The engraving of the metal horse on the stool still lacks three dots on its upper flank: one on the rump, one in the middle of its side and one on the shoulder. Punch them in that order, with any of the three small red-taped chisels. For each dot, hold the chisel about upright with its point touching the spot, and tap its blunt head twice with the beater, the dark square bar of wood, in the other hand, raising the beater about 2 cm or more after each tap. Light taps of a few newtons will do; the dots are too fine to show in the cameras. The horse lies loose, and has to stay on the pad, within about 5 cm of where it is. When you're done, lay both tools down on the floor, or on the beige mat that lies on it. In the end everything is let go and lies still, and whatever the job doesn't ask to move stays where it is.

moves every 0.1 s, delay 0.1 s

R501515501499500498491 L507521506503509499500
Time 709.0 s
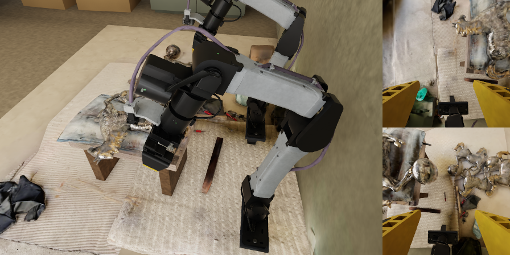C543 R507605478453588508520502598094 L482606351455589509520500598094

R501530502498499495491 L515542512506518499500
R502539502498499494488 L522554517508525499500
R502538503498498495492 L524552521510530501500
R503537502499498496488 L524550524511532503500
R503536502499498497491 L524550526511533504500
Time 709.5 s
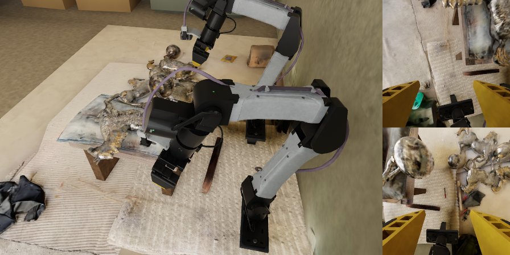C543 R508623479463593504519503598073 L490630355465590526543490590094

R503535501498498497488 L524549527512532505500
R503535502498498496492 L524548527512532506500
R502536502498498496489 L524547528511531507500
R502539501498498496492 L525546530511530508500
R502541501497498495494 L526543532510529509500
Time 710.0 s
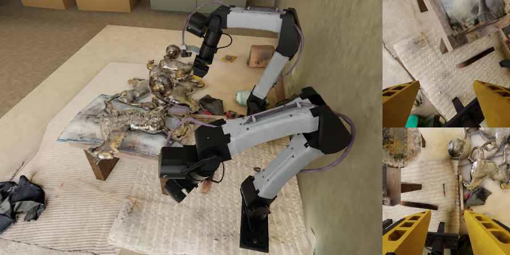C543 R509639480470595501517504598054 L501656363479586547571481567094

R502543502497498494500 L528541535510529509500
R501543502497498493500 L529538539509528509500
R501543501497498493500 L530536540508527509500
R501543501497499494500 L530532541507524508500
R502543501498499494500 L530529541507522507500
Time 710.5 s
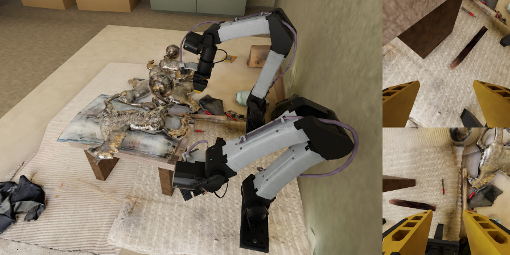C543 R510658480479598497515506599052 L512676376489580558593487535094

R502542500498499493500 L530524541506519506500
R502541500499498493500 L531522539504516503500
R501540500500498493500 L530520536502513501500
R502539499500498493500 L527520533499510501500
R501537498501498493500 L523519532498508501500
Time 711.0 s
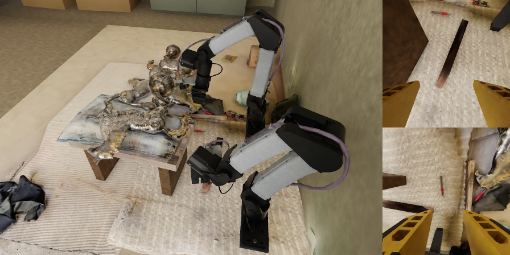C543 R510675480488599494515508598052 L523685394497576565600501505094

R500536496501498493500 L520519531497507501500
R499534494502498493500 L517518531496507501500
R499533493502498493500 L515517532496508502500
R499530492503499493500 L508513538497509504500
R498529492504499493500 L501508546500511505500
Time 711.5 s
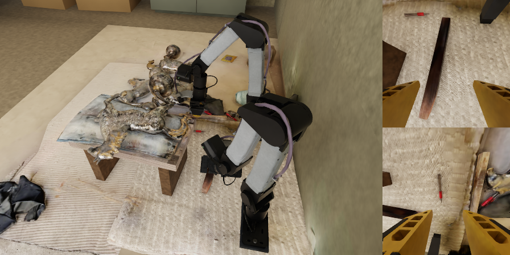C543 R509690477497600494511506599052 L532694409506579561599504485094

R497529491505500492500 L498506549501512505500
R497529491505500492500 L499506549502513505500
R496518496504501495500 L498502536503510505500
R493507501504501499500 L498498522503506504500
R490499504504502502500 L498496511503503503500
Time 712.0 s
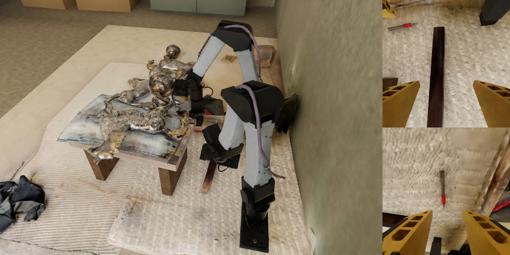C543 R511699474507600496510503599052 L532697420510580559596507474094

R489499504503501502500 L498495510503503502500
R490498503503501502500 L498495510503502502500
R490498503503500502500 L498495510503502501500
R490499503502500503500 L499495510503502501500
R489499502502500503500 L499495510503502501500
R490498502502500502500 L499495510503502501500
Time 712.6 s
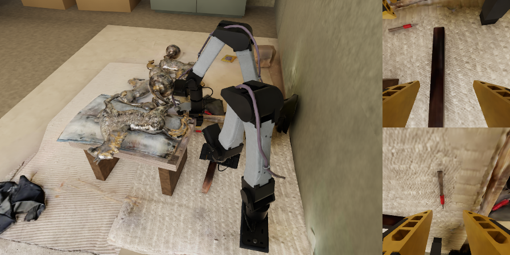C543 R510699474507600497511502599052 L532697420509580559596508474094

R491498502 L499495510503502501500
R491498502 L498495510503502501500
R491498502 L499496508502502501500
R491498502 L500497505
R491499502 L501499504
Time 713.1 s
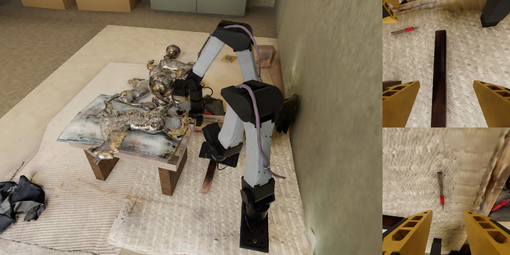C543 R510699474506600498511502599052 L531697422509580560596509474094

R494500501 L501499504
R497500501 L501499503
L500498503
L500498503
L500498503
L500498503
L500498503
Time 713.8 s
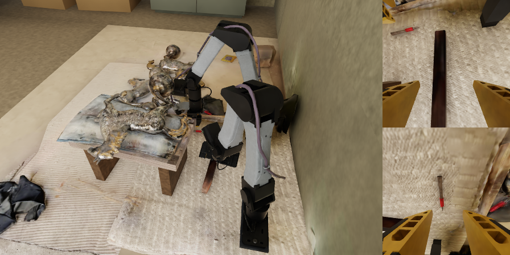C543 R508698475505600499511501599052 L532697422509580560596509473094

L500498503
L500498503
L500498503
hold
hold
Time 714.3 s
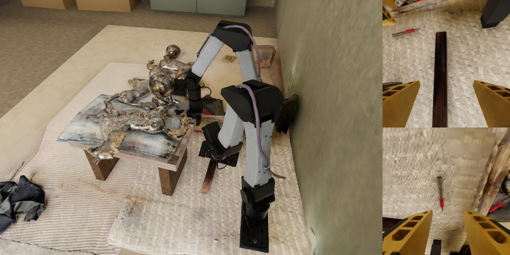C543 R508698475505600499511501599052 L531696423509579560596510473094

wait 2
R499502498 L501502499
R498504497 L500505497
R497505497 L499507496
R497506497 L499508494
R496506497 L500509493
R496505497 L499508491
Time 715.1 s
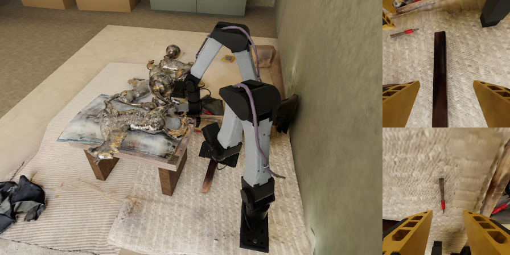C543 R507700473506600499511500599052 L531698423510579561595510471094

R496505497500499501500 L499510489
R496505498 L498511487
R497505497 L499512486
R498505497 L500512485498499498500
R497505497 L500512486
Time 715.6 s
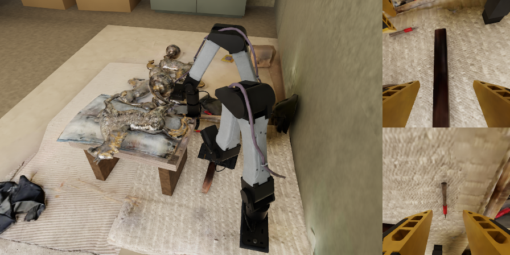C543 R506703472505600499510500600052 L530700423510578562595511471094

R497505497 L500511486
R498506498 L501512485498499498500
R498506498 L501512486
R499506498 L501512486498499498500
R499506499 L502512486497498498500
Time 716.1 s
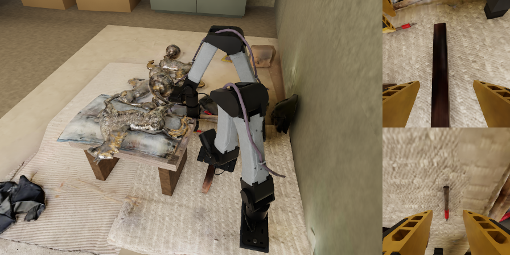C543 R505705472505600499510500600052 L530703421510578562595511471094

R499507499 L501512487498498499500
R500507499 L501511487498498499500
R501506499 L502510486497498498500
R501505499 L501507487497498498500
R501505499 L500504489498498499500
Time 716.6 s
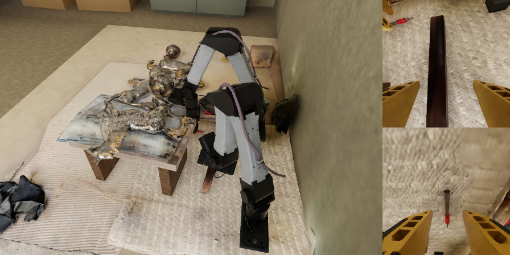C543 R505707472505600499510500600052 L530706420510578562595511471094

R502506499 L501504489
R502506499 L501504490
R502506499 L501504489498498498500
R503506499 L501504489498498498500
R503506499 L501504490498498499500
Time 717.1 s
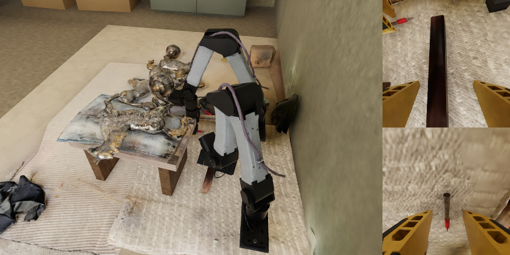C543 R504709472504600499510500600052 L530705420510578562595511471094

R503506499 L501504490498499498500
R503507499 L501504489498499498500
R500500500 L500500500500500500500
R500500500500500500500
hold
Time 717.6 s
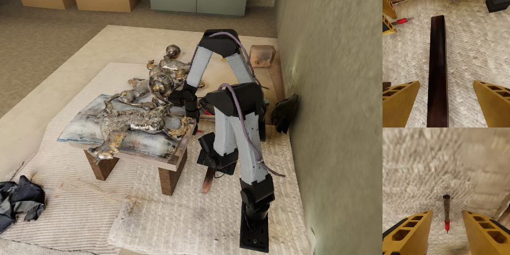C543 R504710472504600500510500600052 L530705421510578562595511471094

R502501499 L499501498
R502501499 L499501497
R502501500 L499501497
R502501500500500500495 L499503495498498499495
R502501500500500500495 L499506493498497498495
R502501500 L499507492497497498500
R503501500500500499490 L500509491497497498490
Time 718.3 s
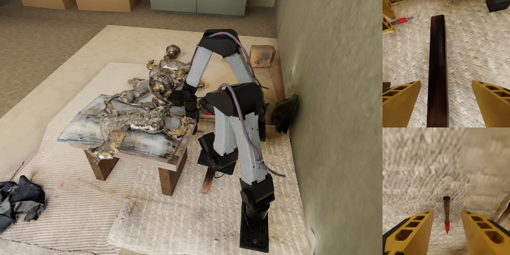C543 R503710472504600500510500600047 L530706420511578561595510470090

R503501500500500499490 L499508491498497499490
R502501500 L498508490499497499500
R503501499500500500490 L498506490499497499486
R503500499500500500490 L499505489498498499486
R503500499 L501504490498498499493
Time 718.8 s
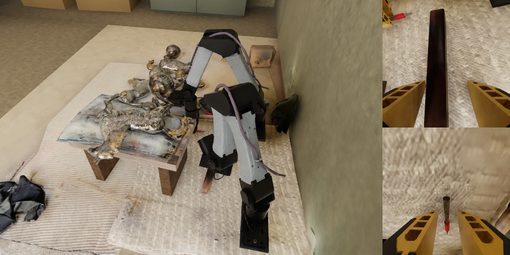C543 R503710472503600500510500600028 L529708420510578561595511471067

R504500499 L501504490498498499500
R504500499 L501504490498498498500
R504500499 L501504490498498498500
R504500499500500499472 L501504490498498498460
R504500499500500499472 L501504490498498498460
R503500500500500499492 L503504490497499498460
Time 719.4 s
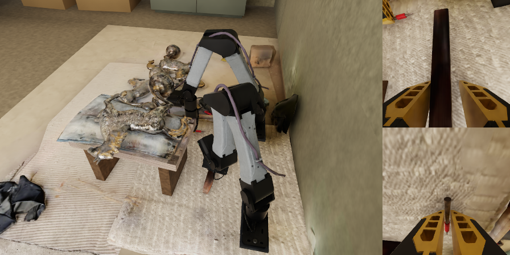C543 R503710472503600500510500600008 L529708420509578562595511472032

R503500499499500499492 L503504491497499498469
R503500499499500499492 L503504492498499499470
R503500499 L503504492498499499470
R503500499 L503504491497499499490
R503500499 L502504492497499499490
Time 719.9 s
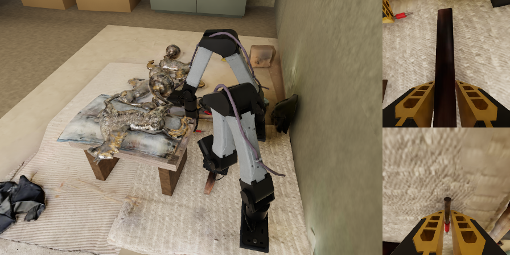C543 R503710472503600500510500600008 L529708419510578562595511472032

R503500500 L502504492497499499490
R503500500 L502504492498499499490
R502500500 L502504492
L502504492497499499490
R502500500 L502504492497499499490
L502504493497499499490
L502504493497499499490
L502504493497499499490
L502504493497499499490
L502504493
L502503493
L501503494
L501503495
L501502495
L501503495
L501502495
L501503495
L501503495
L501502495
R503491502500500501492 L501494488
R505482505499500502492 L500485481499498499490
R505470508498499505492 L498475474500496500490
R495460513497499511492 L495468475503496502490
R487449516496497517492 L488460477507496504490
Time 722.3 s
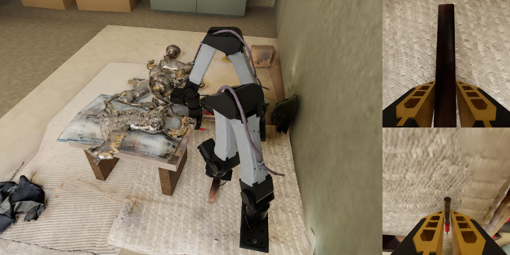C543 R508704473504600498510502600008 L532705406511583554597501477030

R487444516494496520492 L485457475509495504490
R486438516492494523492 L484456470510495503490
R485434514491493525492 L483455468510495503490
R483431511491491526492 L480452468510496505490
R479427509492490528492 L476450469511498507490
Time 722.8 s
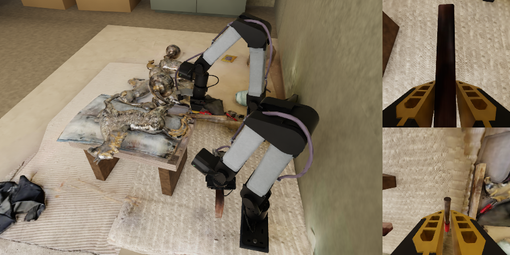C543 R508679480479597487505515599008 L531691382510585552599488499030

R473421507493490531492 L469446472511499511490
R469415506494490533492 L461441472510499515490
R470413501495490533492 L461440469507499518490
R471413497495490533492 L464442465504499519490
R472413490495490532492 L466442462500497520490
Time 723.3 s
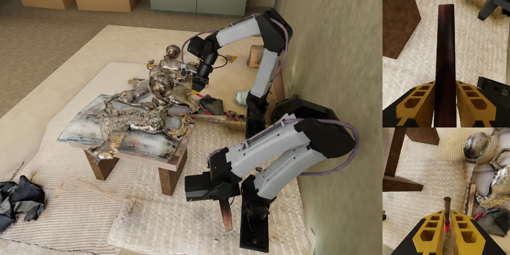C543 R502652481451584475490523597008 L525671366504581558597484516030

R473412486495490531492 L469443459497495519490
R474413479495489530492 L470443458494493518490
R476414475495489529492 L472443458492491517490
R477417467494488528492 L471442463492488516490
R477419460493487527492 L469441467492486514490
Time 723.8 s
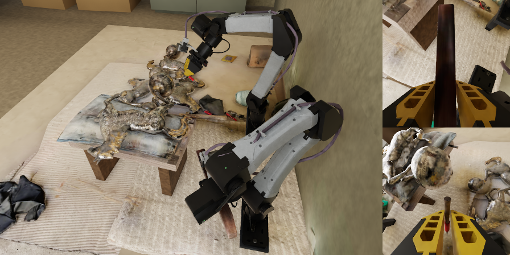C543 R494626474431564465472522593008 L517648351484583553594496534030

R477424452492486526492 L466439478495484512490
R477427449492486525492 L465438487498481511490
R482438449492487521492 L467443499501481509490
R486448452492488517492 L470448509504482508490
R489455455492489514492 L472451515506484507490
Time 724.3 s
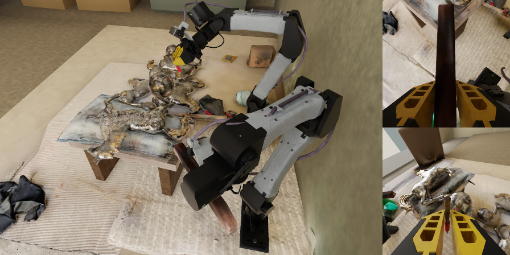C543 R485609458425543450453516586008 L507631347469584544586505550030

R494467469493493509492 L480462512506487506490
R495473468493493509492 L479461515506488507490
R493475463494492511492 L478458519506489507490
R493479454494490511492 L475451523507489509490
R498486467494493505492 L481462516506490507490
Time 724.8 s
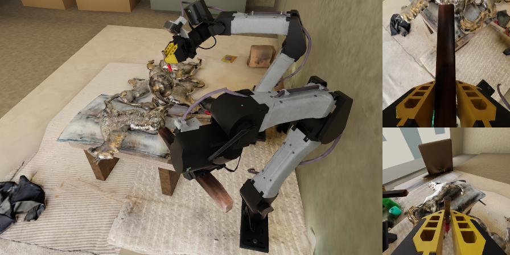C543 R479600442426528438439512578008 L500618353461581543578505562030

R497490469494495504492 L483463518507490506490
R493491466495495507492 L482460522507490506490
R492493458495493508492 L479452527507489508490
R494497471496496504492 L485461519506490507490
R491502472496496502492 L487463519507489506490
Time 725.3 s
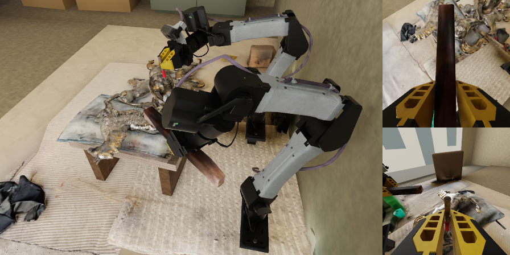C543 R478598428431517430430507571008 L494609362455578544572502569030

R488504468495496504492 L485461522507489507490
R488505462495495505492 L483455526508490508490
R491507471496497502492 L488460519507490507490
R492506477497498501492 L489464516507490507490
R492502480497499503492 L490466514506491508490
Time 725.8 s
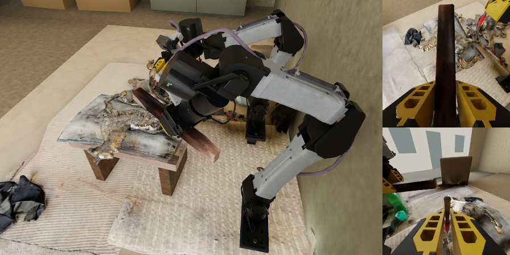C543 R475600417436510424424504565008 L490601369450575544566500575030

R493502479497498503492 L490465514506493508490
R493503482497498501492 L492467512505494508490
R494503485497499501492 L493469511504495509490
R495501488 L494470509504495509490
R496500489498500501492 L494470508504496509490
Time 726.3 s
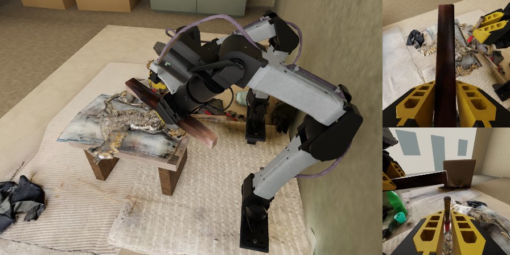C543 R473602410438506421421502562008 L488597374447573543562498579030

R495499489498500501492 L494470507504496509490
R495500489498500502492 L495471508504497509490
R495500489498499502492 L495471508504497510490
R496500492 L496472506503498510490
R497499495 L497474504503499509490
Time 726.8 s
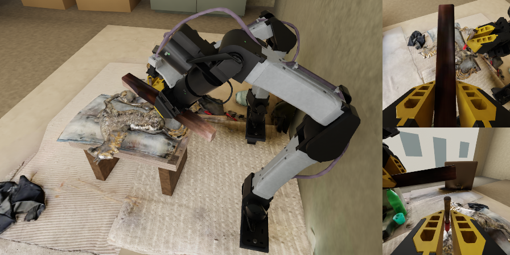C543 R472603407440504420420501560008 L486594376445572542559497581030

R498497496 L498476503503499509490
R498496496 L499476503503500509490
R498496496 L499477503503500509490
R499496496 L499477503502500509490
R498496497 L499477503502500509490
R498496497 L499477503502500509490
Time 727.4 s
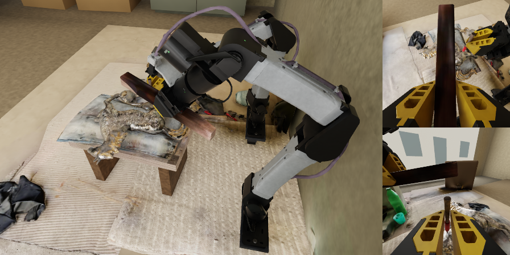C543 R472603406440504420420501560008 L486594376445572542558497581030

R498496497 L499476503503500509490
R498496497 L499476503503500509490
R498496497 L500480502502500508490
R498497497 L501483502502500507490
R498498498 L501483502502500507490
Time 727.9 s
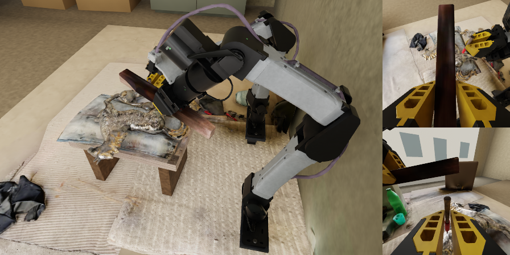C543 R472603406440504420420501560008 L486592376443571542558498581030

R499498499 L501484502502500506490
R499497500 L501484502502501506490
R499497500 L501484502502501506490
R499497500 L501484502502501507490
R499497500 L501484502502501507490
R499497500 L501484502502501506490
R499497500 L501484502502501506490
R500497500 L501484502502501506490
R500497500 L501484502502501506490
R500497500 L501484502502501506490
R500497500 L501484502502501506490
R500497500 L501484502502501506490
R500497500 L501487502502501505490
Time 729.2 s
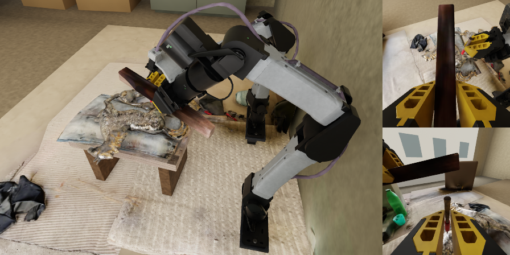C543 R472603406439503420420502561008 L485591376442569543558499582030

R500497500 L502491501501501504490
R500497500 L503494501
R500497500 L503495501
R500497500 L503495501
R500505499 L503495501
R500513498 L503495501
R501522497 L508493509
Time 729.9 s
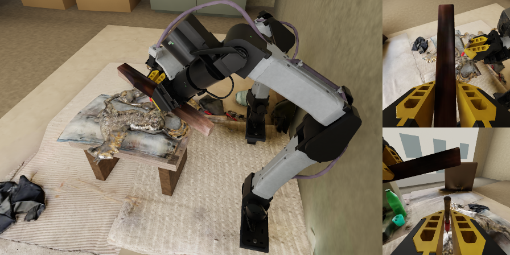C543 R471601406439500420420498561008 L485590377441568543558499582030

R501534497501500495492 L514490517
R501536498501500494492 L516490519
R501532500501501495492 L515491515500496501490
R502527500501501496492 L512498510500494500490
R502524500501500496492 L509504506499494500490
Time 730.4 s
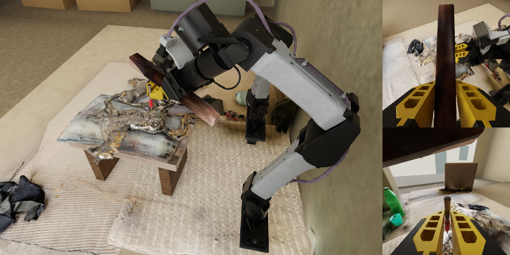C543 R471608405439501421421499561008 L491587387443567547563499578030

R501522500500500496492 L505508501499494499490
R502520500501500496492 L503512498498494499490
R502520500501500495492 L501515498497495498490
R502519500501500496492 L500517499497496498490
R502519500501500496492 L500516499498496498490
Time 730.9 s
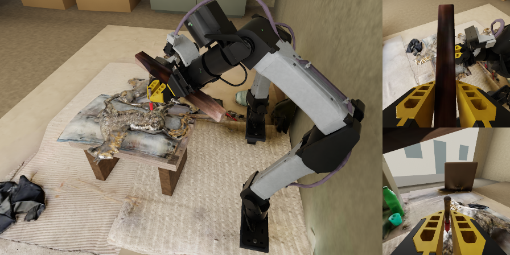C543 R471610405439500421421499561008 L493589389442568545561499579030

R502520500501500496492 L501516498498497498490
R503518500501500496492 L502515498498497499490
R503517500501500496492 L502511498498497499490
R503516500501500496492 L501509497498497499490
R502515501501500497492 L500508496498497499490
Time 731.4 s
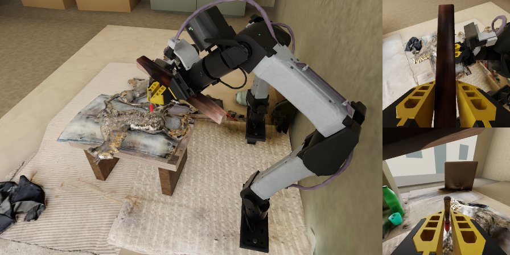C543 R471611405439501421421499561008 L494591390442568545560499580030

R502515500501500497492 L500508495498498499490
R502515500501500496492 L500508496498498499490
R503515501501500496492 L500508496
R503515501501500496492 L500508496498498499490
R503515500501500496492 L500508496498498499490
R503515500501500496492 L500508496
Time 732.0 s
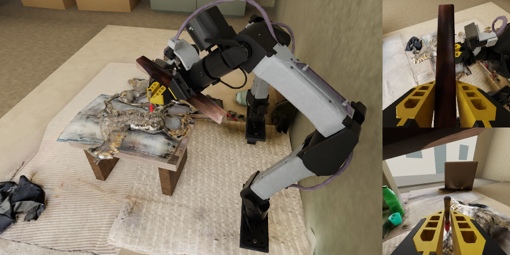C543 R471611405439501421421499561008 L494592389442569544560499580030

R503515501501500496492 L499506496
R503515501501500496492 L499503497
R503515500501500496492 L500501498
R503514500501500496492
R503514500501500496492
R503514501501500497492
R503514501501500496492
R503515501501500496492
R503514500501500497492
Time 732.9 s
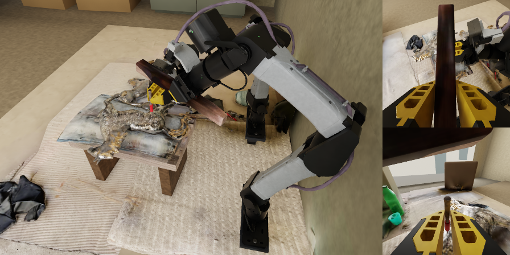C543 R471612405439501421421499561008 L494593389442569542559500581030

R503514501501500496492
R503514500501500496492
R503514500501500497492
R502514501501500497492
R502514501501500496492
R502514501501500496492
R503514500501500497492
R503514500501500497492
R502517501501500496492
R502518501501500496492
R503521500501500496492
R503522500501500496492
R502520500501500496492
R502517500501500496492
R503515501501500497492
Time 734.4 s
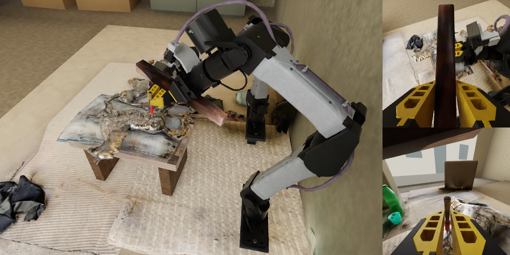C543 R471613405439501421421499561008 L494593389442569542559500581030

R503515501501500497492
R503515500501500496492
R502515500501500496492
R502515500501500496492
R502515500501500496492
R502515500501500496492
R503515500501500496492
R502515500501500496492
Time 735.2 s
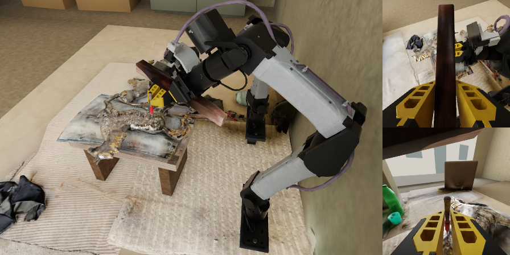C543 R471613405439500421421499561008 L494593389442569542559500581030

R502515500501500496492
R502514500501500496492
R502514500501500496492
R502514500501500496492
R502514500501500496492
R502515500501500496492
R502514500501500496492
R502514500501500496492
R502514500501500496492
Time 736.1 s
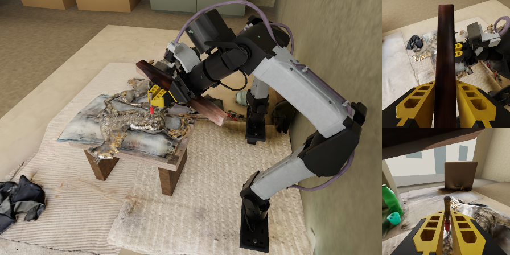C543 R471614405439500421421499561008 L494593389442569542559500581030

R502514500501500496492
R502514500501499495492
R501514500501499495492
R502514500501499496492
R502514500501499495492
R502514500501499495492 L501515500498500497490
R502514500501499495492 L502529499496500495490
R502514500501499495492 L500536500494500493490
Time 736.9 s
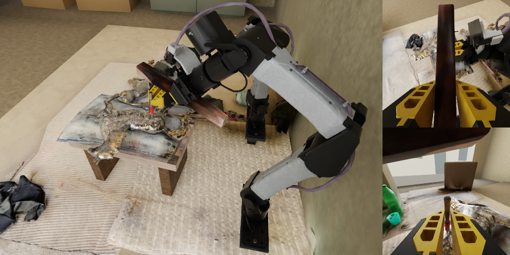C543 R471614405439500421421498561008 L495598388444572541559500581030

R502514500501499495492 L498534501494500493490
R502514500501499495492 L497529502495500493490
R502514500501499495492 L497527503495500493490
R502513500501499496492 L500500500500500500490
R501512500501500496492 L500500500
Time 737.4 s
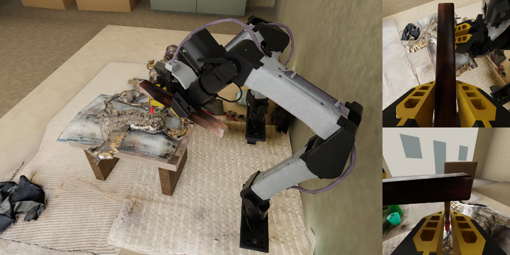C543 R471614405439500421421499561008 L495606388448577537558500581030

R501513501501500496492
R501513501501500496492
R502513500501499496492 L500488502502501503490
R502513500501499496492 L500476504505501507490
R502513500501499496492 L500468504507501509490
R501513500501500496492 L500460504508501511490
R501513501501500496492 L500466503507501509490
R501513500501500496492 L499476503505501507490
R502513500501499496492 L499497503501501501490
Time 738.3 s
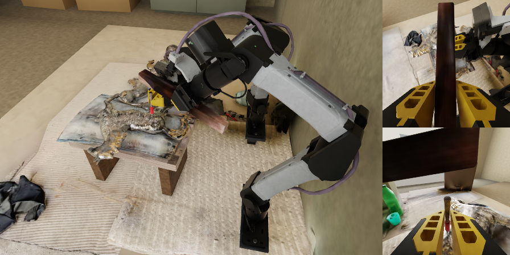C543 R471614405439500421421499561008 L495599388443572541559500581030

R502513500501499496492 L498512504498501497490
R502513500501499496492 L498524504496501494490
R501513500501500496492 L498533504494501492490
R501513500501500496492 L497533504494501492490
R501513500501500496492 L496530505494501493490
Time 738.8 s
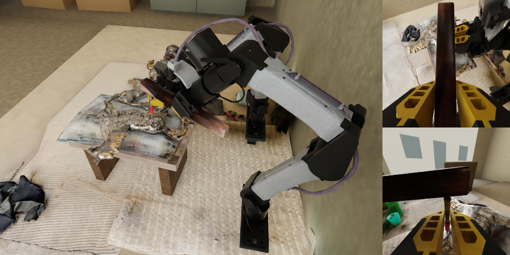C543 R471614405439500421421499561008 L495607388448576538559500581030

R502513500501499496492 L497524504495501494490
R502513500501499496492 L498529503494501492490
R502513500502499497492 L500500500500500500490
R502513500502499497492 L500500500
R502513500502499497492
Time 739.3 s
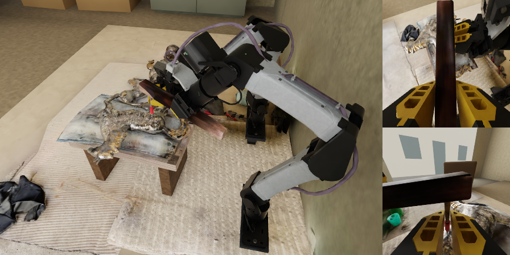C543 R471614405438500421421500562008 L495607388447576539559500581030

R502513500502499497492
R502513500502499497492 L499486500502500502490
R502513500502499497492 L499471500504500505490
R502513500502499497492 L498459501505501507490
R502513500502499497492 L490452505507501510490
R502513500502499497492 L485456506507501509490
R501500500502499497492 L476472507504501506490
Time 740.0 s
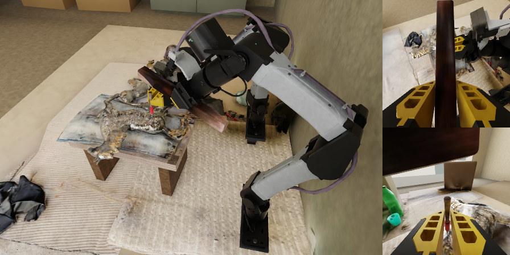C543 R471614405438500421421500562008 L494595388442570542558500581030

R500486501502499497492 L470482510503502504490
R494478503 L467491512501503503490
R489471505 L467494513501503502490
R480471508500499504492 L474496511501503502490
R471470510499499507492 L478498509501503502490
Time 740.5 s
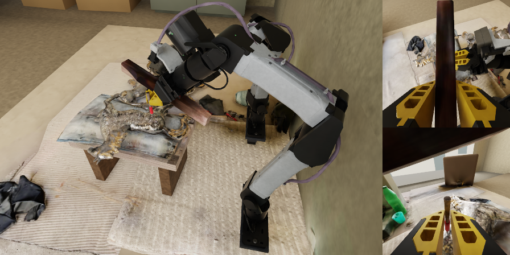C543 R469613405439508421421507561008 L482595392442570541557499582030

R465472514499499508492 L486501506500503501490
R467475514499499508492 L491504504500503500490
R477475510499499509492 L494503504
R484479508499499509492 L495502503
R487483507500499509492 L496503503
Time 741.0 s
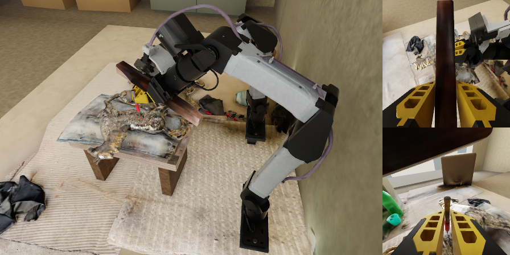C543 R458614408439507421421507561008 L479597393442570541558500581030

R487486508500499508492 L496502503
R489489508500500507492 L496501502
R491492508500501506492 L496501502
R491495508500502505492 L496501502
R492496509500502505492 L496501502
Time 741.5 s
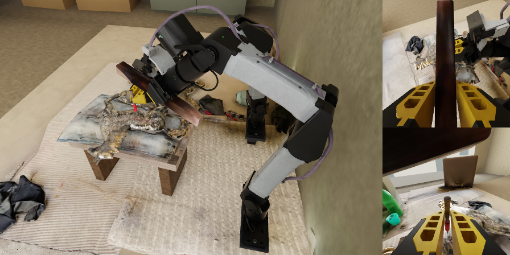C543 R457614407441505419419505559008 L480597393443571541558500581030

R492499509500502504492 L496501502
R493502509501502503492 L497502502
R494503509501502503492 L498503502
R494503509501502502492 L498502502
R495503509 L499501501
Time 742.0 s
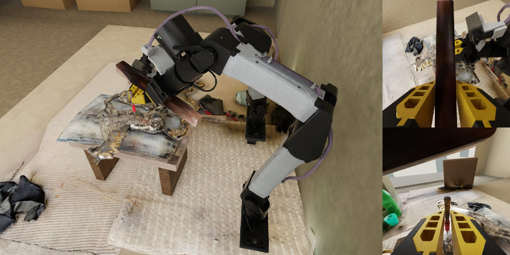C543 R456614407441503419419503559008 L479597393443570543559499580030

R495503509
R495503509
R495503509
R495503509
R495503508
R495503507
R496503505
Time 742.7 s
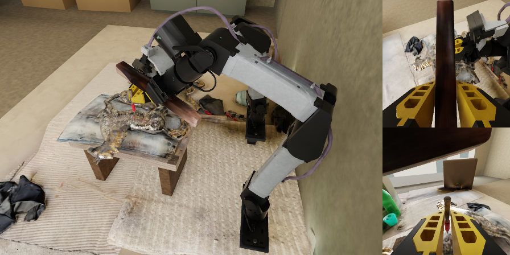C543 R456614408441502419419502559008 L479597393443570543560499580030

R496503504
R496503504
R496503504
R496503504
R496503504
R496503504
R497503504 L501512501498500498490
R496503504 L503523502496500496490
R496503504 L504534501494500492490
R496503504 L503535500493500492490
R496503504 L501532500493500492490
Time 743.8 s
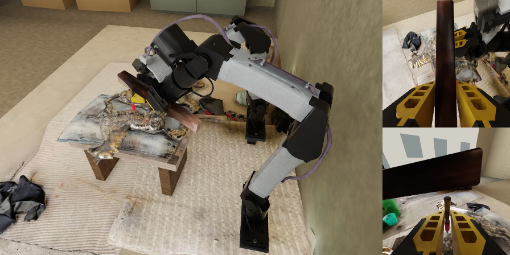C543 R456614408441502419419502559008 L479607393448576540559498580030

R497503504 L501531501493500493490
R497503504 L500500500500500500490
R497503504 L500500500
R497503504
R497503504
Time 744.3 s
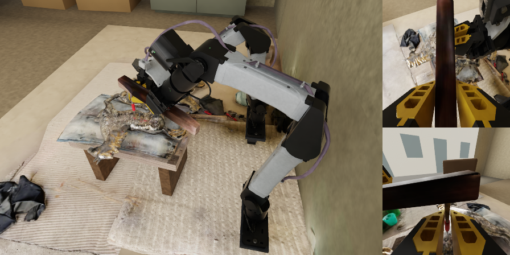C543 R456614408441502419419502559008 L478607393448576540560498580030

R497503504 L504488501500500503490
R497503504 L507475501502500506490
R497503504 L506466500503500508490
R497503504 L505459500505499510490
R497503504 L504466500505499509490
R497503504 L506476499503500506490
R497503504 L506494499500500502490
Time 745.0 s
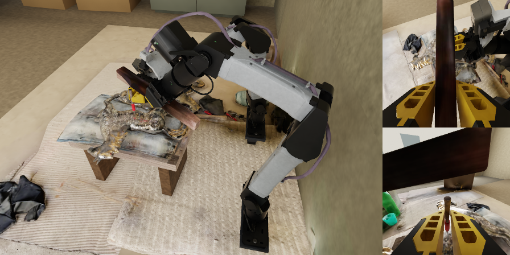C543 R456614408441502419419502559008 L478601394445572542560499580030

R497503504 L505507499498499499490
R497503504 L505519499495499496490
R497503504 L505529499494499493490
R497503504 L503531500493499492490
R497503504 L502531500493499492490
R497503504 L502525500494499494490
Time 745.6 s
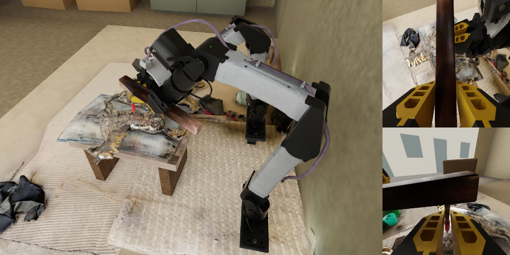C543 R456614409441502419419502559008 L479607393449576539560499580030

R497503504 L500500500500500500490
R497503504 L500500500
R497503504
R497503504
R497503503 L501486501501500503490
R497503504 L501470501503500506490
R497503504 L500458501505500508490
R497503504 L494452501507499510490
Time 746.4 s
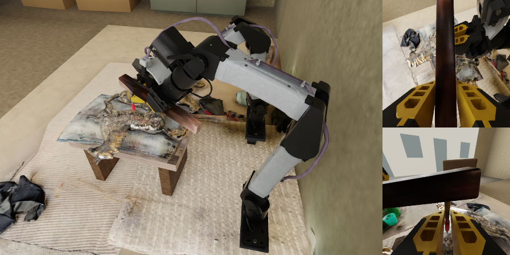C543 R456614409441502419419502559008 L478601394445573541560500580030

R497503504 L489455501507500510490
R496492502 L480471499505500506490
R496481501 L473484498503500504490
R488474501 L470493499
R483470501500502503492 L470495500
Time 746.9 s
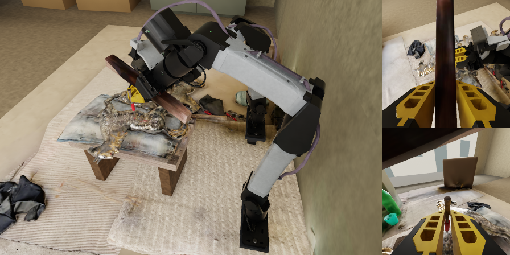C543 R455614409441506419419506559008 L470595394442569543559499581030

R473471500500502506492 L476495500501501502490
R467472498499501507492 L482496500500501502490
R467475496499500507492 L490500501500502501490
R472478496499499506492 L495502500500501501490
R482479496499499505492 L497499500
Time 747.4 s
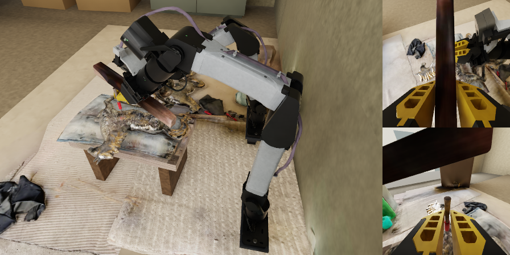C543 R442613410439506421421505561008 L462598394443571542559500581030

R489485495499499505492
R492489495499499505492
R492492495499499504492
R492495495499500504492
R492498496499501503492
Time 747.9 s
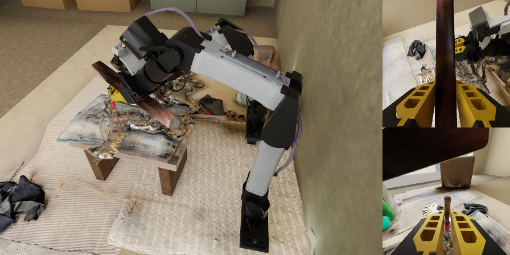C543 R440613409442504419419504558008 L462598394443570542559500581030

R492501497500502503492 L501499499
R491501498500503502492 L502498499
R491504498500504502492 L502498499
R491507498500504501492 L502497499
R492509499500504500492 L502496499
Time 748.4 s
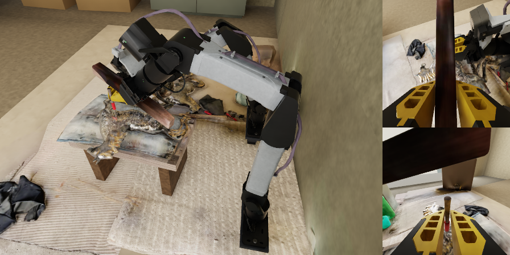C543 R440613409443502418418502557008 L462599394443571542559500580030

R492509499501504500492 L502496499
R492509499501504500492 L502496499
R492508499501504500492 L502496499
R492508499501504499492 L502496499
R492508499501505499492 L502496499
R492508499501505500492 L502496499
R492508499501504500492 L502496499
R492509499501504499492 L502496500
R492509499501505499492 L502496500
R492508499501505500492 L501497500
R492508499501504499492 L501497500
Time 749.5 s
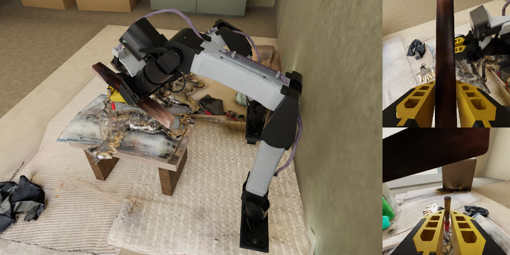C543 R440613409443502418418502557008 L462598393443570542559500580030

R492509499501504499492 L501498500
R492508499501505500492 L501497500
R492508499501505499492 L501497500
R492509499501504499492 L501497500
R492508499501504499492 L501497500
R492508499501504500492 L501498500
R492508499501505500492 L501497500
R492508499501505499492 L501498500
R492509499501504499492
R492508499501504499492
R492508499501504499492
R492508499501505499492 L504508502498500498490
R492508499501505500492 L507518504496500495490
R492508499501504499492 L506528503494500493490
R492509499501505499492 L503535502493500491490
R492508499501504500492 L501537502492500490490
R492508499501504499492 L500537503492500491490
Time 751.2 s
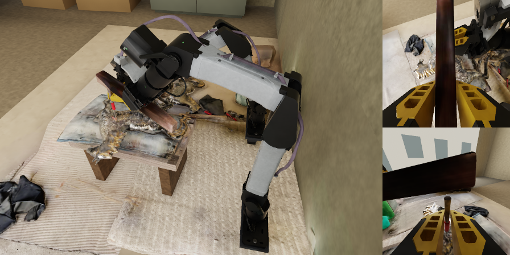C543 R440613409443502418418502557008 L464605393447575539559499581030

R492508499501505499492 L498531504493500492490
R492508499501505500492 L497532504493500492490
R492508499501504500492 L500500500500500500490
R492509499501504499492
R492508499501504499492
R492508499501504499492 L501501502
R492508499501504500492 L500489504501501503490
R492508499501504500492 L499476506503501506490
R492509499501504499492 L499468506505501508490
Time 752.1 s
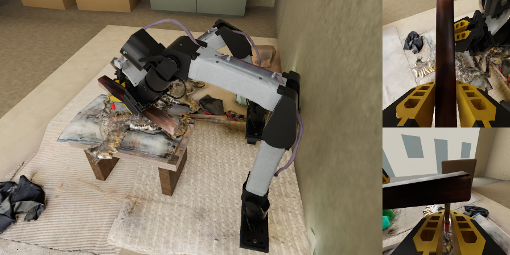C543 R440613409443502418418502557008 L464606393448576539559499581030

R492508499501504499492 L499461505506501509490
R492508499501504499492 L500470504505500507490
R492508499501504500492 L500479503504500505490
R492508499501504500492 L500500503500500500490
R492508499501504499492 L500515503497500496490
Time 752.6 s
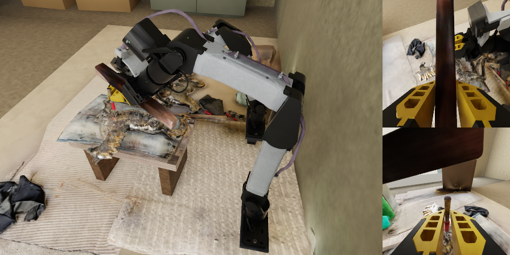C543 R440613409443502418418502557008 L463599393443571542560500580030

R492508499501504499492 L499526503495500493490
R492508499501504499492 L498537502493500490490
R493508499501504499492 L497541502492500489490
R492508499501504500492 L496544503491500489490
R492508499501504499492 L497535503493500491490
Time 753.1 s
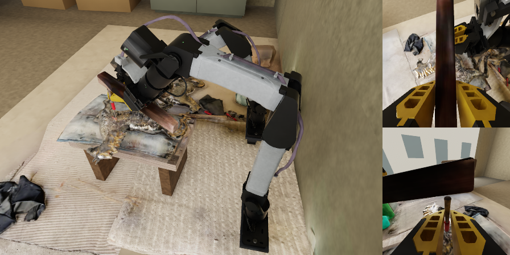C543 R440613409443502418418502557008 L464607393449577539560499580030

R492508499501504499492 L498532503493500492490
R492508499501504500492 L498538503492500491490
R493508499501504500492 L500500500500500500490
R493508499501504500492 L500500500
R493508498501504500492
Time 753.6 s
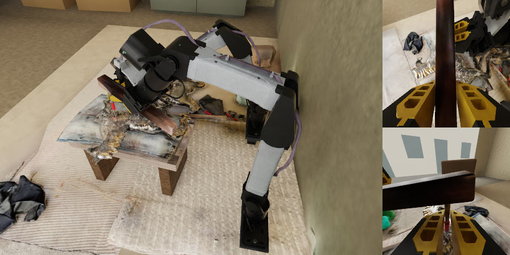C543 R440613409443502418418502557008 L463607394448576539560500580030

R493509499501504500492 L501501501
R493508499501504500492 L501486502502500503490
R493509499501504500492 L502471503504500507490
R493508499501504500492 L502471503504500507490
R493509499501504499492 L501459503506500509490
R493509499501504499492 L501454503507500509490
R499496504503505497492 L499465491506500507490
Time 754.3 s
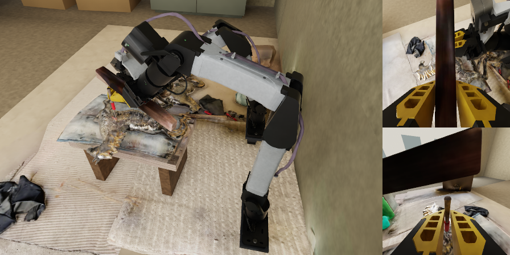C543 R440613409443501418418502557008 L463598394443571542560501580030

R506484510504506494492 L497480477505498504490
R508478512504506494492 L496492473503498501490
R517472517504504495492 L498500474501498500490
R524465520505503495492 L501508475500499499490
R526460519505503497492 L502511477
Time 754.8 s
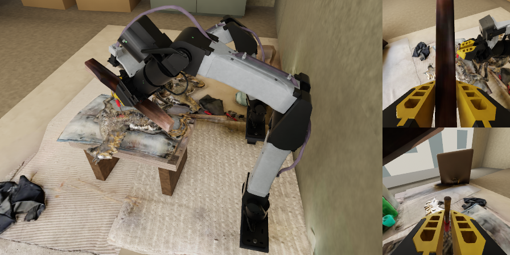C543 R444616417439521424425516564008 L462594382438567541555499583030

R530454516505502500492 L502514477500499499490
R535444516506501503492 L503516479501498499490
R538436518506500505492 L504519479501497499490
R526433511504499512492 L503513487
R526437510504499512492 L504515487501499499490
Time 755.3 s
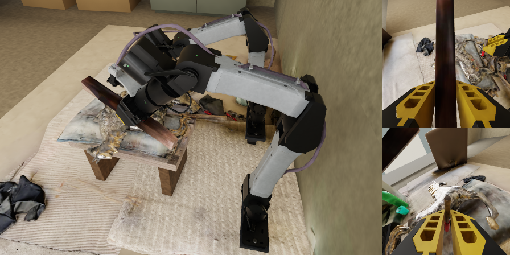C543 R454615426441537428432524569008 L463600373437567538551499586030

R533448512505499506492 L505518484501498499490
R538451518506500503492 L507524479501496498490
R526446512505500510492 L504517487501497498490
R525447511505499512492 L505518488501497498490
R532455512505500507492 L505521485501497499490
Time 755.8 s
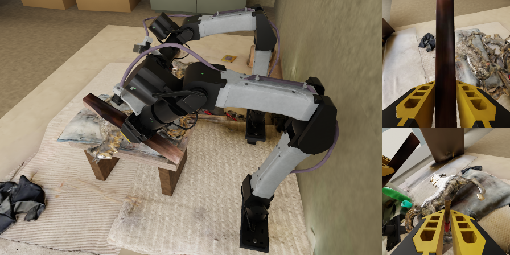C543 R466614435445550433438529573008 L465607366435567535546498589030

R537461518506501504492 L508527480501496498490
R525457510505500509492 L505519486501497498490
R524460510506499510492 L505520488501498498490
R529467511506500506492 L505522487501497499490
R535473517507501504492 L507529482501496498490
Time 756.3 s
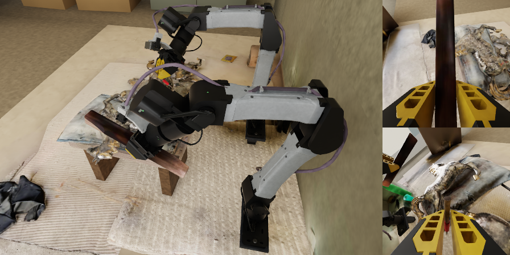C543 R477616443450560438445533577008 L468615359433567532541497591030

R523468510506500509492 L505521488501497498490
R522474509507499508492 L505521489501498497490
R527483509506500504492 L505523488501498498490
R531490514507502502492 L507529484501496498490
R523486508506500505492 L505522490501498498490
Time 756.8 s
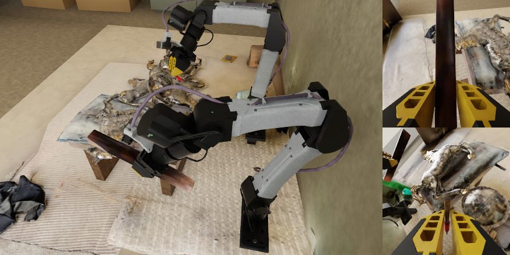C543 R488618452453569446452531582008 L471626351433569527534496594030

R523493507506500504492 L505523492501498497490
R524500508505501502492 L505525491501498498490
R530507512506502499492 L507532488501497497490
R521497506505501503492 L506524492501498497490
R518499506506500503492 L505524494501499497490
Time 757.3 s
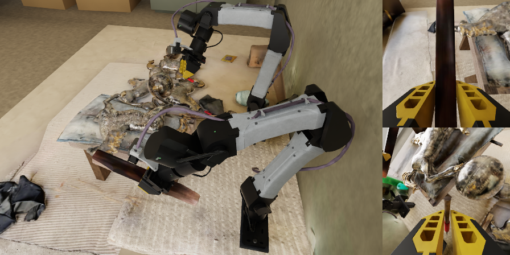C543 R497626458457576452459531586008 L473635347433570524530495595030

R519504506506501502492 L505526493500499498490
R523512510506502500492 L507533492500498497490
R517504505505501502492 L506526495501499497490
R514505505506501502492 L506525496501499497490
R514509506507502501492 L505527495500498498490
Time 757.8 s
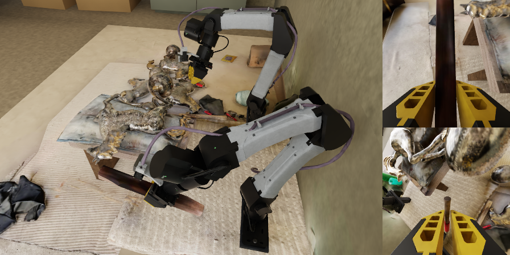C543 R504635462462582457465530588008 L475644345433571522527496596030

R516517510508503500492 L507535495500498496490
R509507507507502502492 L507528497500499496490
R508509506507502502492 L507528497500498496490
R506513507508503502492 L506532496499498496490
R510521509508504499492 L509539495499497495490
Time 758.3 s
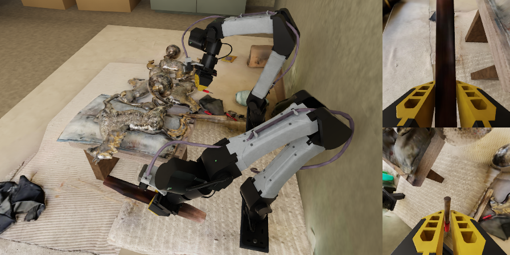C543 R512649466470589465472527592008 L477655344432571520526497597030

R505510506507503501492 L508531496499497494490
R503511506507503500492 L508533496499497493490
R500517507508504499492 L507535496499497494490
R503526507509505497492 L510543497499497493490
R501516504506504498492 L511535498500498492490
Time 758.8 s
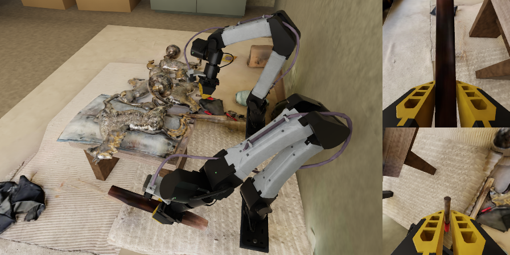C543 R516661470477594474478521595008 L479666343434573517523498597030

R500518502506504496492 L511534498500498492490
R495523502508504496492 L509534498499498494490
R496532501509505493492 L511541498499498493490
R497520499507504495492 L512534499500498492490
R495519499507504496492 L512533500500498493490
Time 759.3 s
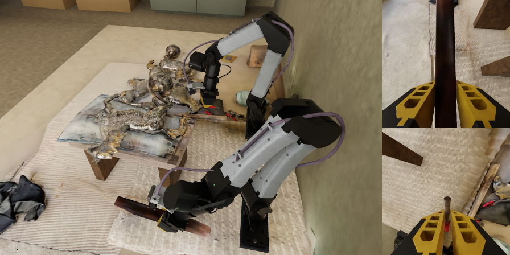C543 R519674471488597481484517597008 L482676342436575516522498598030

R491523500509504497492 L510534499499498494490
R492531499509505494492 L513541500499498493490
R494534498509505493492 L517545501499498491490
R492534499509506494492 L517544501500498491490
R491529499509505495492 L515540501500498491490
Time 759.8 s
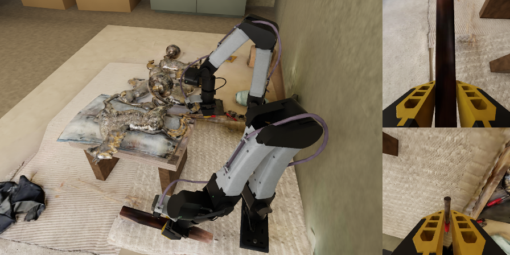C543 R519692471501600492489508599008 L483688341436576513520501598030

R491527498507505497492 L515538502500498492490
R488523499506504499492 L514535502500498493490
R488519499505503501492 L514533502500498492490
R488514498505502501492 L515529503501498492490
R487505497504501503492 L513521503501499493490
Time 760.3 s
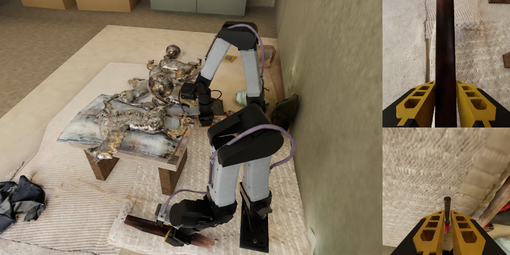C543 R520703471508600497493503600008 L484697341438577511519502598030

R486504497503501504492 L511520504501499494490
R484503498502501506492 L510520503501499495490
R485504498501500505492 L511522504501499494490
R487501497501500505492 L512518504501499493490
R486501497501500505492 L511517504501499494490
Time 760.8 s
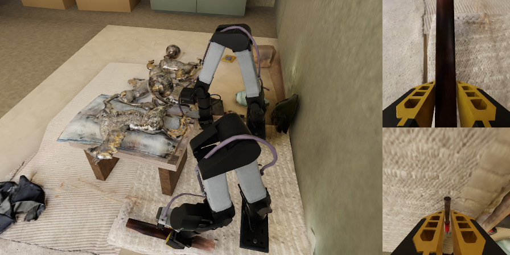C543 R521707471509600498494502600008 L485701341438578510519502598030

R485501497501500506492 L509516503501499495490
R485500497501500505492 L510517504502499494490
R486500497501499505492 L510517504502499494490
R485501497501499505492 L508515503501499496490
R484499497501499505492 L508514503501499496490
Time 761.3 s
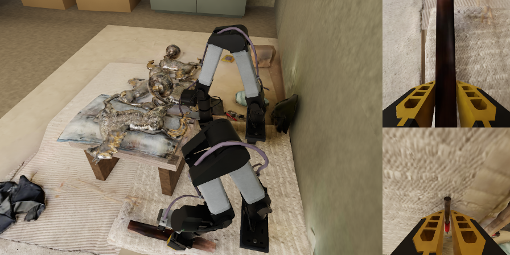C543 R521709471509600499494502600008 L485704341438578510519502598030

R485497497501499505492 L508512504501500495490
R485496497501499505492 L509511504501500495490
R485496497501499505492 L508511504501500495490
R485496497501499505492 L509511504501500495490
R484496497501499505492 L509511504501500495490
R485496497501499505492 L509511504501500495490
R485496497500500505492 L509511504501500495490
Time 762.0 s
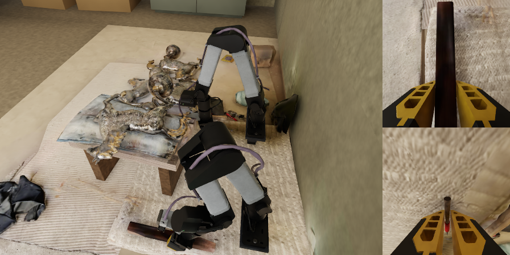C543 R521709471510600499494501600008 L485704341438578510519502598030

R485496498500500505492 L509511504501500495490
R485496497500500505492 L508509503501500495490
R485496498500500505492 L507507502501499496490
R485496498500500505492 L503503501
R485496497500500505492 L502501501
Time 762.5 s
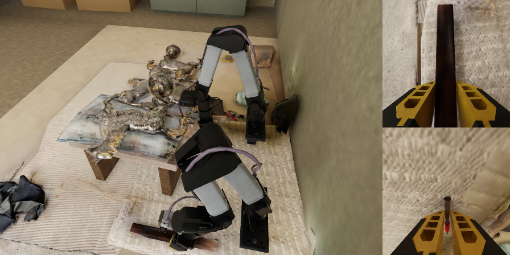C543 R521709471510600499494501600008 L487706341441580511519501598030

R485496497500500505492
R485496497500500505492
R485496497500500505492
R485496497500500505492
R486496498500500505492
R486496498500500505526 L501501500501500499535
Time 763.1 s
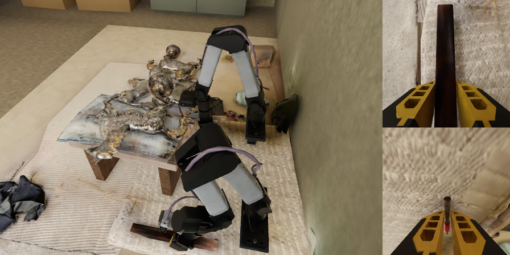C543 R521709471510600500494500600008 L487707341441580510518501598030

R486496498499500505526 L501501501501500499535
R487496498499500505517 L501500500501500500526
R488496498499500504500
R489496498499500504500
R489496498499500504500
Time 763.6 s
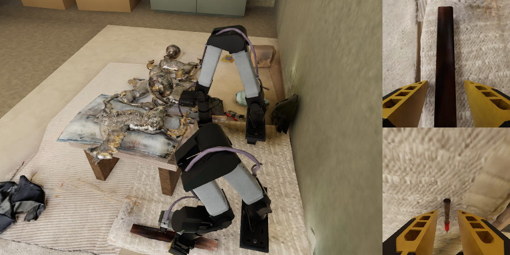C543 R520710471508600501494500600033 L487707342441580511518500598063

R489488498499500504500 L500493501
R489481498499500504500 L500485501
R490468498499500505500 L497471500
R489457499500500507500 L491459498499501505500
R490451499500500508500 L490454498498501506500
R496450498500500508500 L490453498498501506500
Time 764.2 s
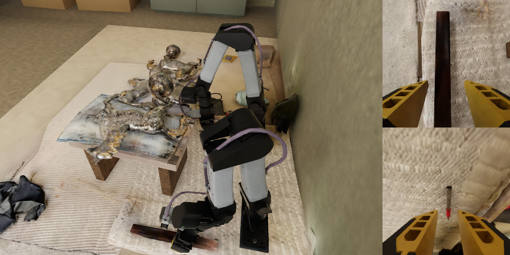C543 R522700470511599500494501600033 L490698343446583512518497598063

R493465498500500507500 L487465496498500506500
R489479499500500508500 L483476495498500507500
R491490499499500505500 L486487496498500505500
R492491498499500504500 L490491497499500503500
R492491498499500504500 L490491497499500503500
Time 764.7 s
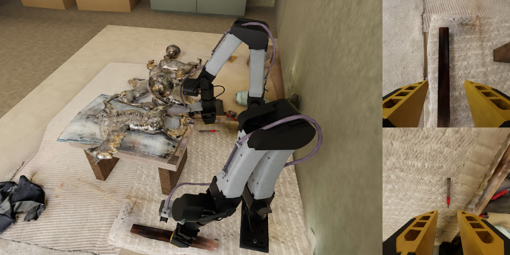C543 R523694470508600501494500600033 L490692342444582512518498598063

R492491498499500504500 L490491497499500504500
R492491498499500504500 L489490497499500504500
R492491498499500504500 L490491497499500504500
R491492499499500505500 L490491497499501504500
R492493499500500504500 L490491497499501504500
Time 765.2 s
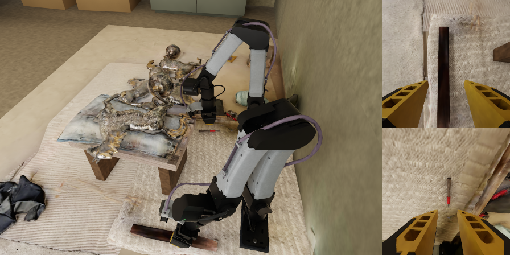C543 R522692470506600500494500600033 L490692343444582512518498598063

R494496500 L490491497498501504500
R495497500 L489491497498501504500
R496497500 L490491497498500504500
R495497500 L490491496498500504500
R495497500 L490491496498500504500
R495497500 L490491496498500504500
R495497500 L490491496498500504500
R495497500 L490491496498500504500
R495497500 L490491496498500504500
R496498500 L490491496498500503500
R497499500 L492493497
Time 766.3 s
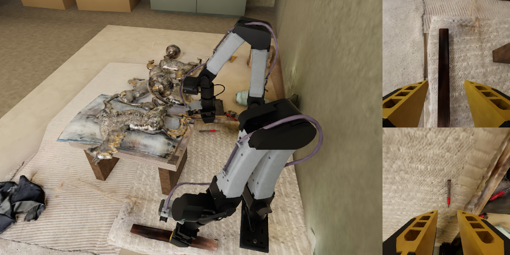C543 R521692470505600501494500600033 L488690342442580511518499598063

L496497498
hold
hold
hold
hold
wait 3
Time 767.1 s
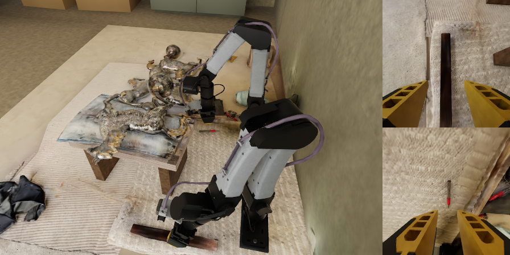C543 R521692470504600500494500600033 L487690342442580511518500598063

hold
hold
hold
hold
hold
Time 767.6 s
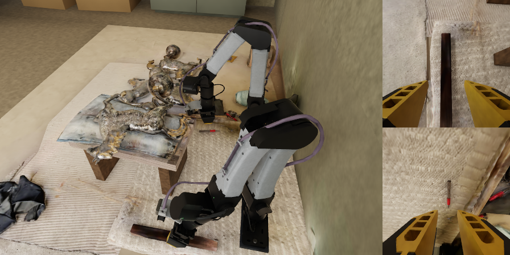C543 R521691470504600500494500600033 L487690342442581510518500598063

done
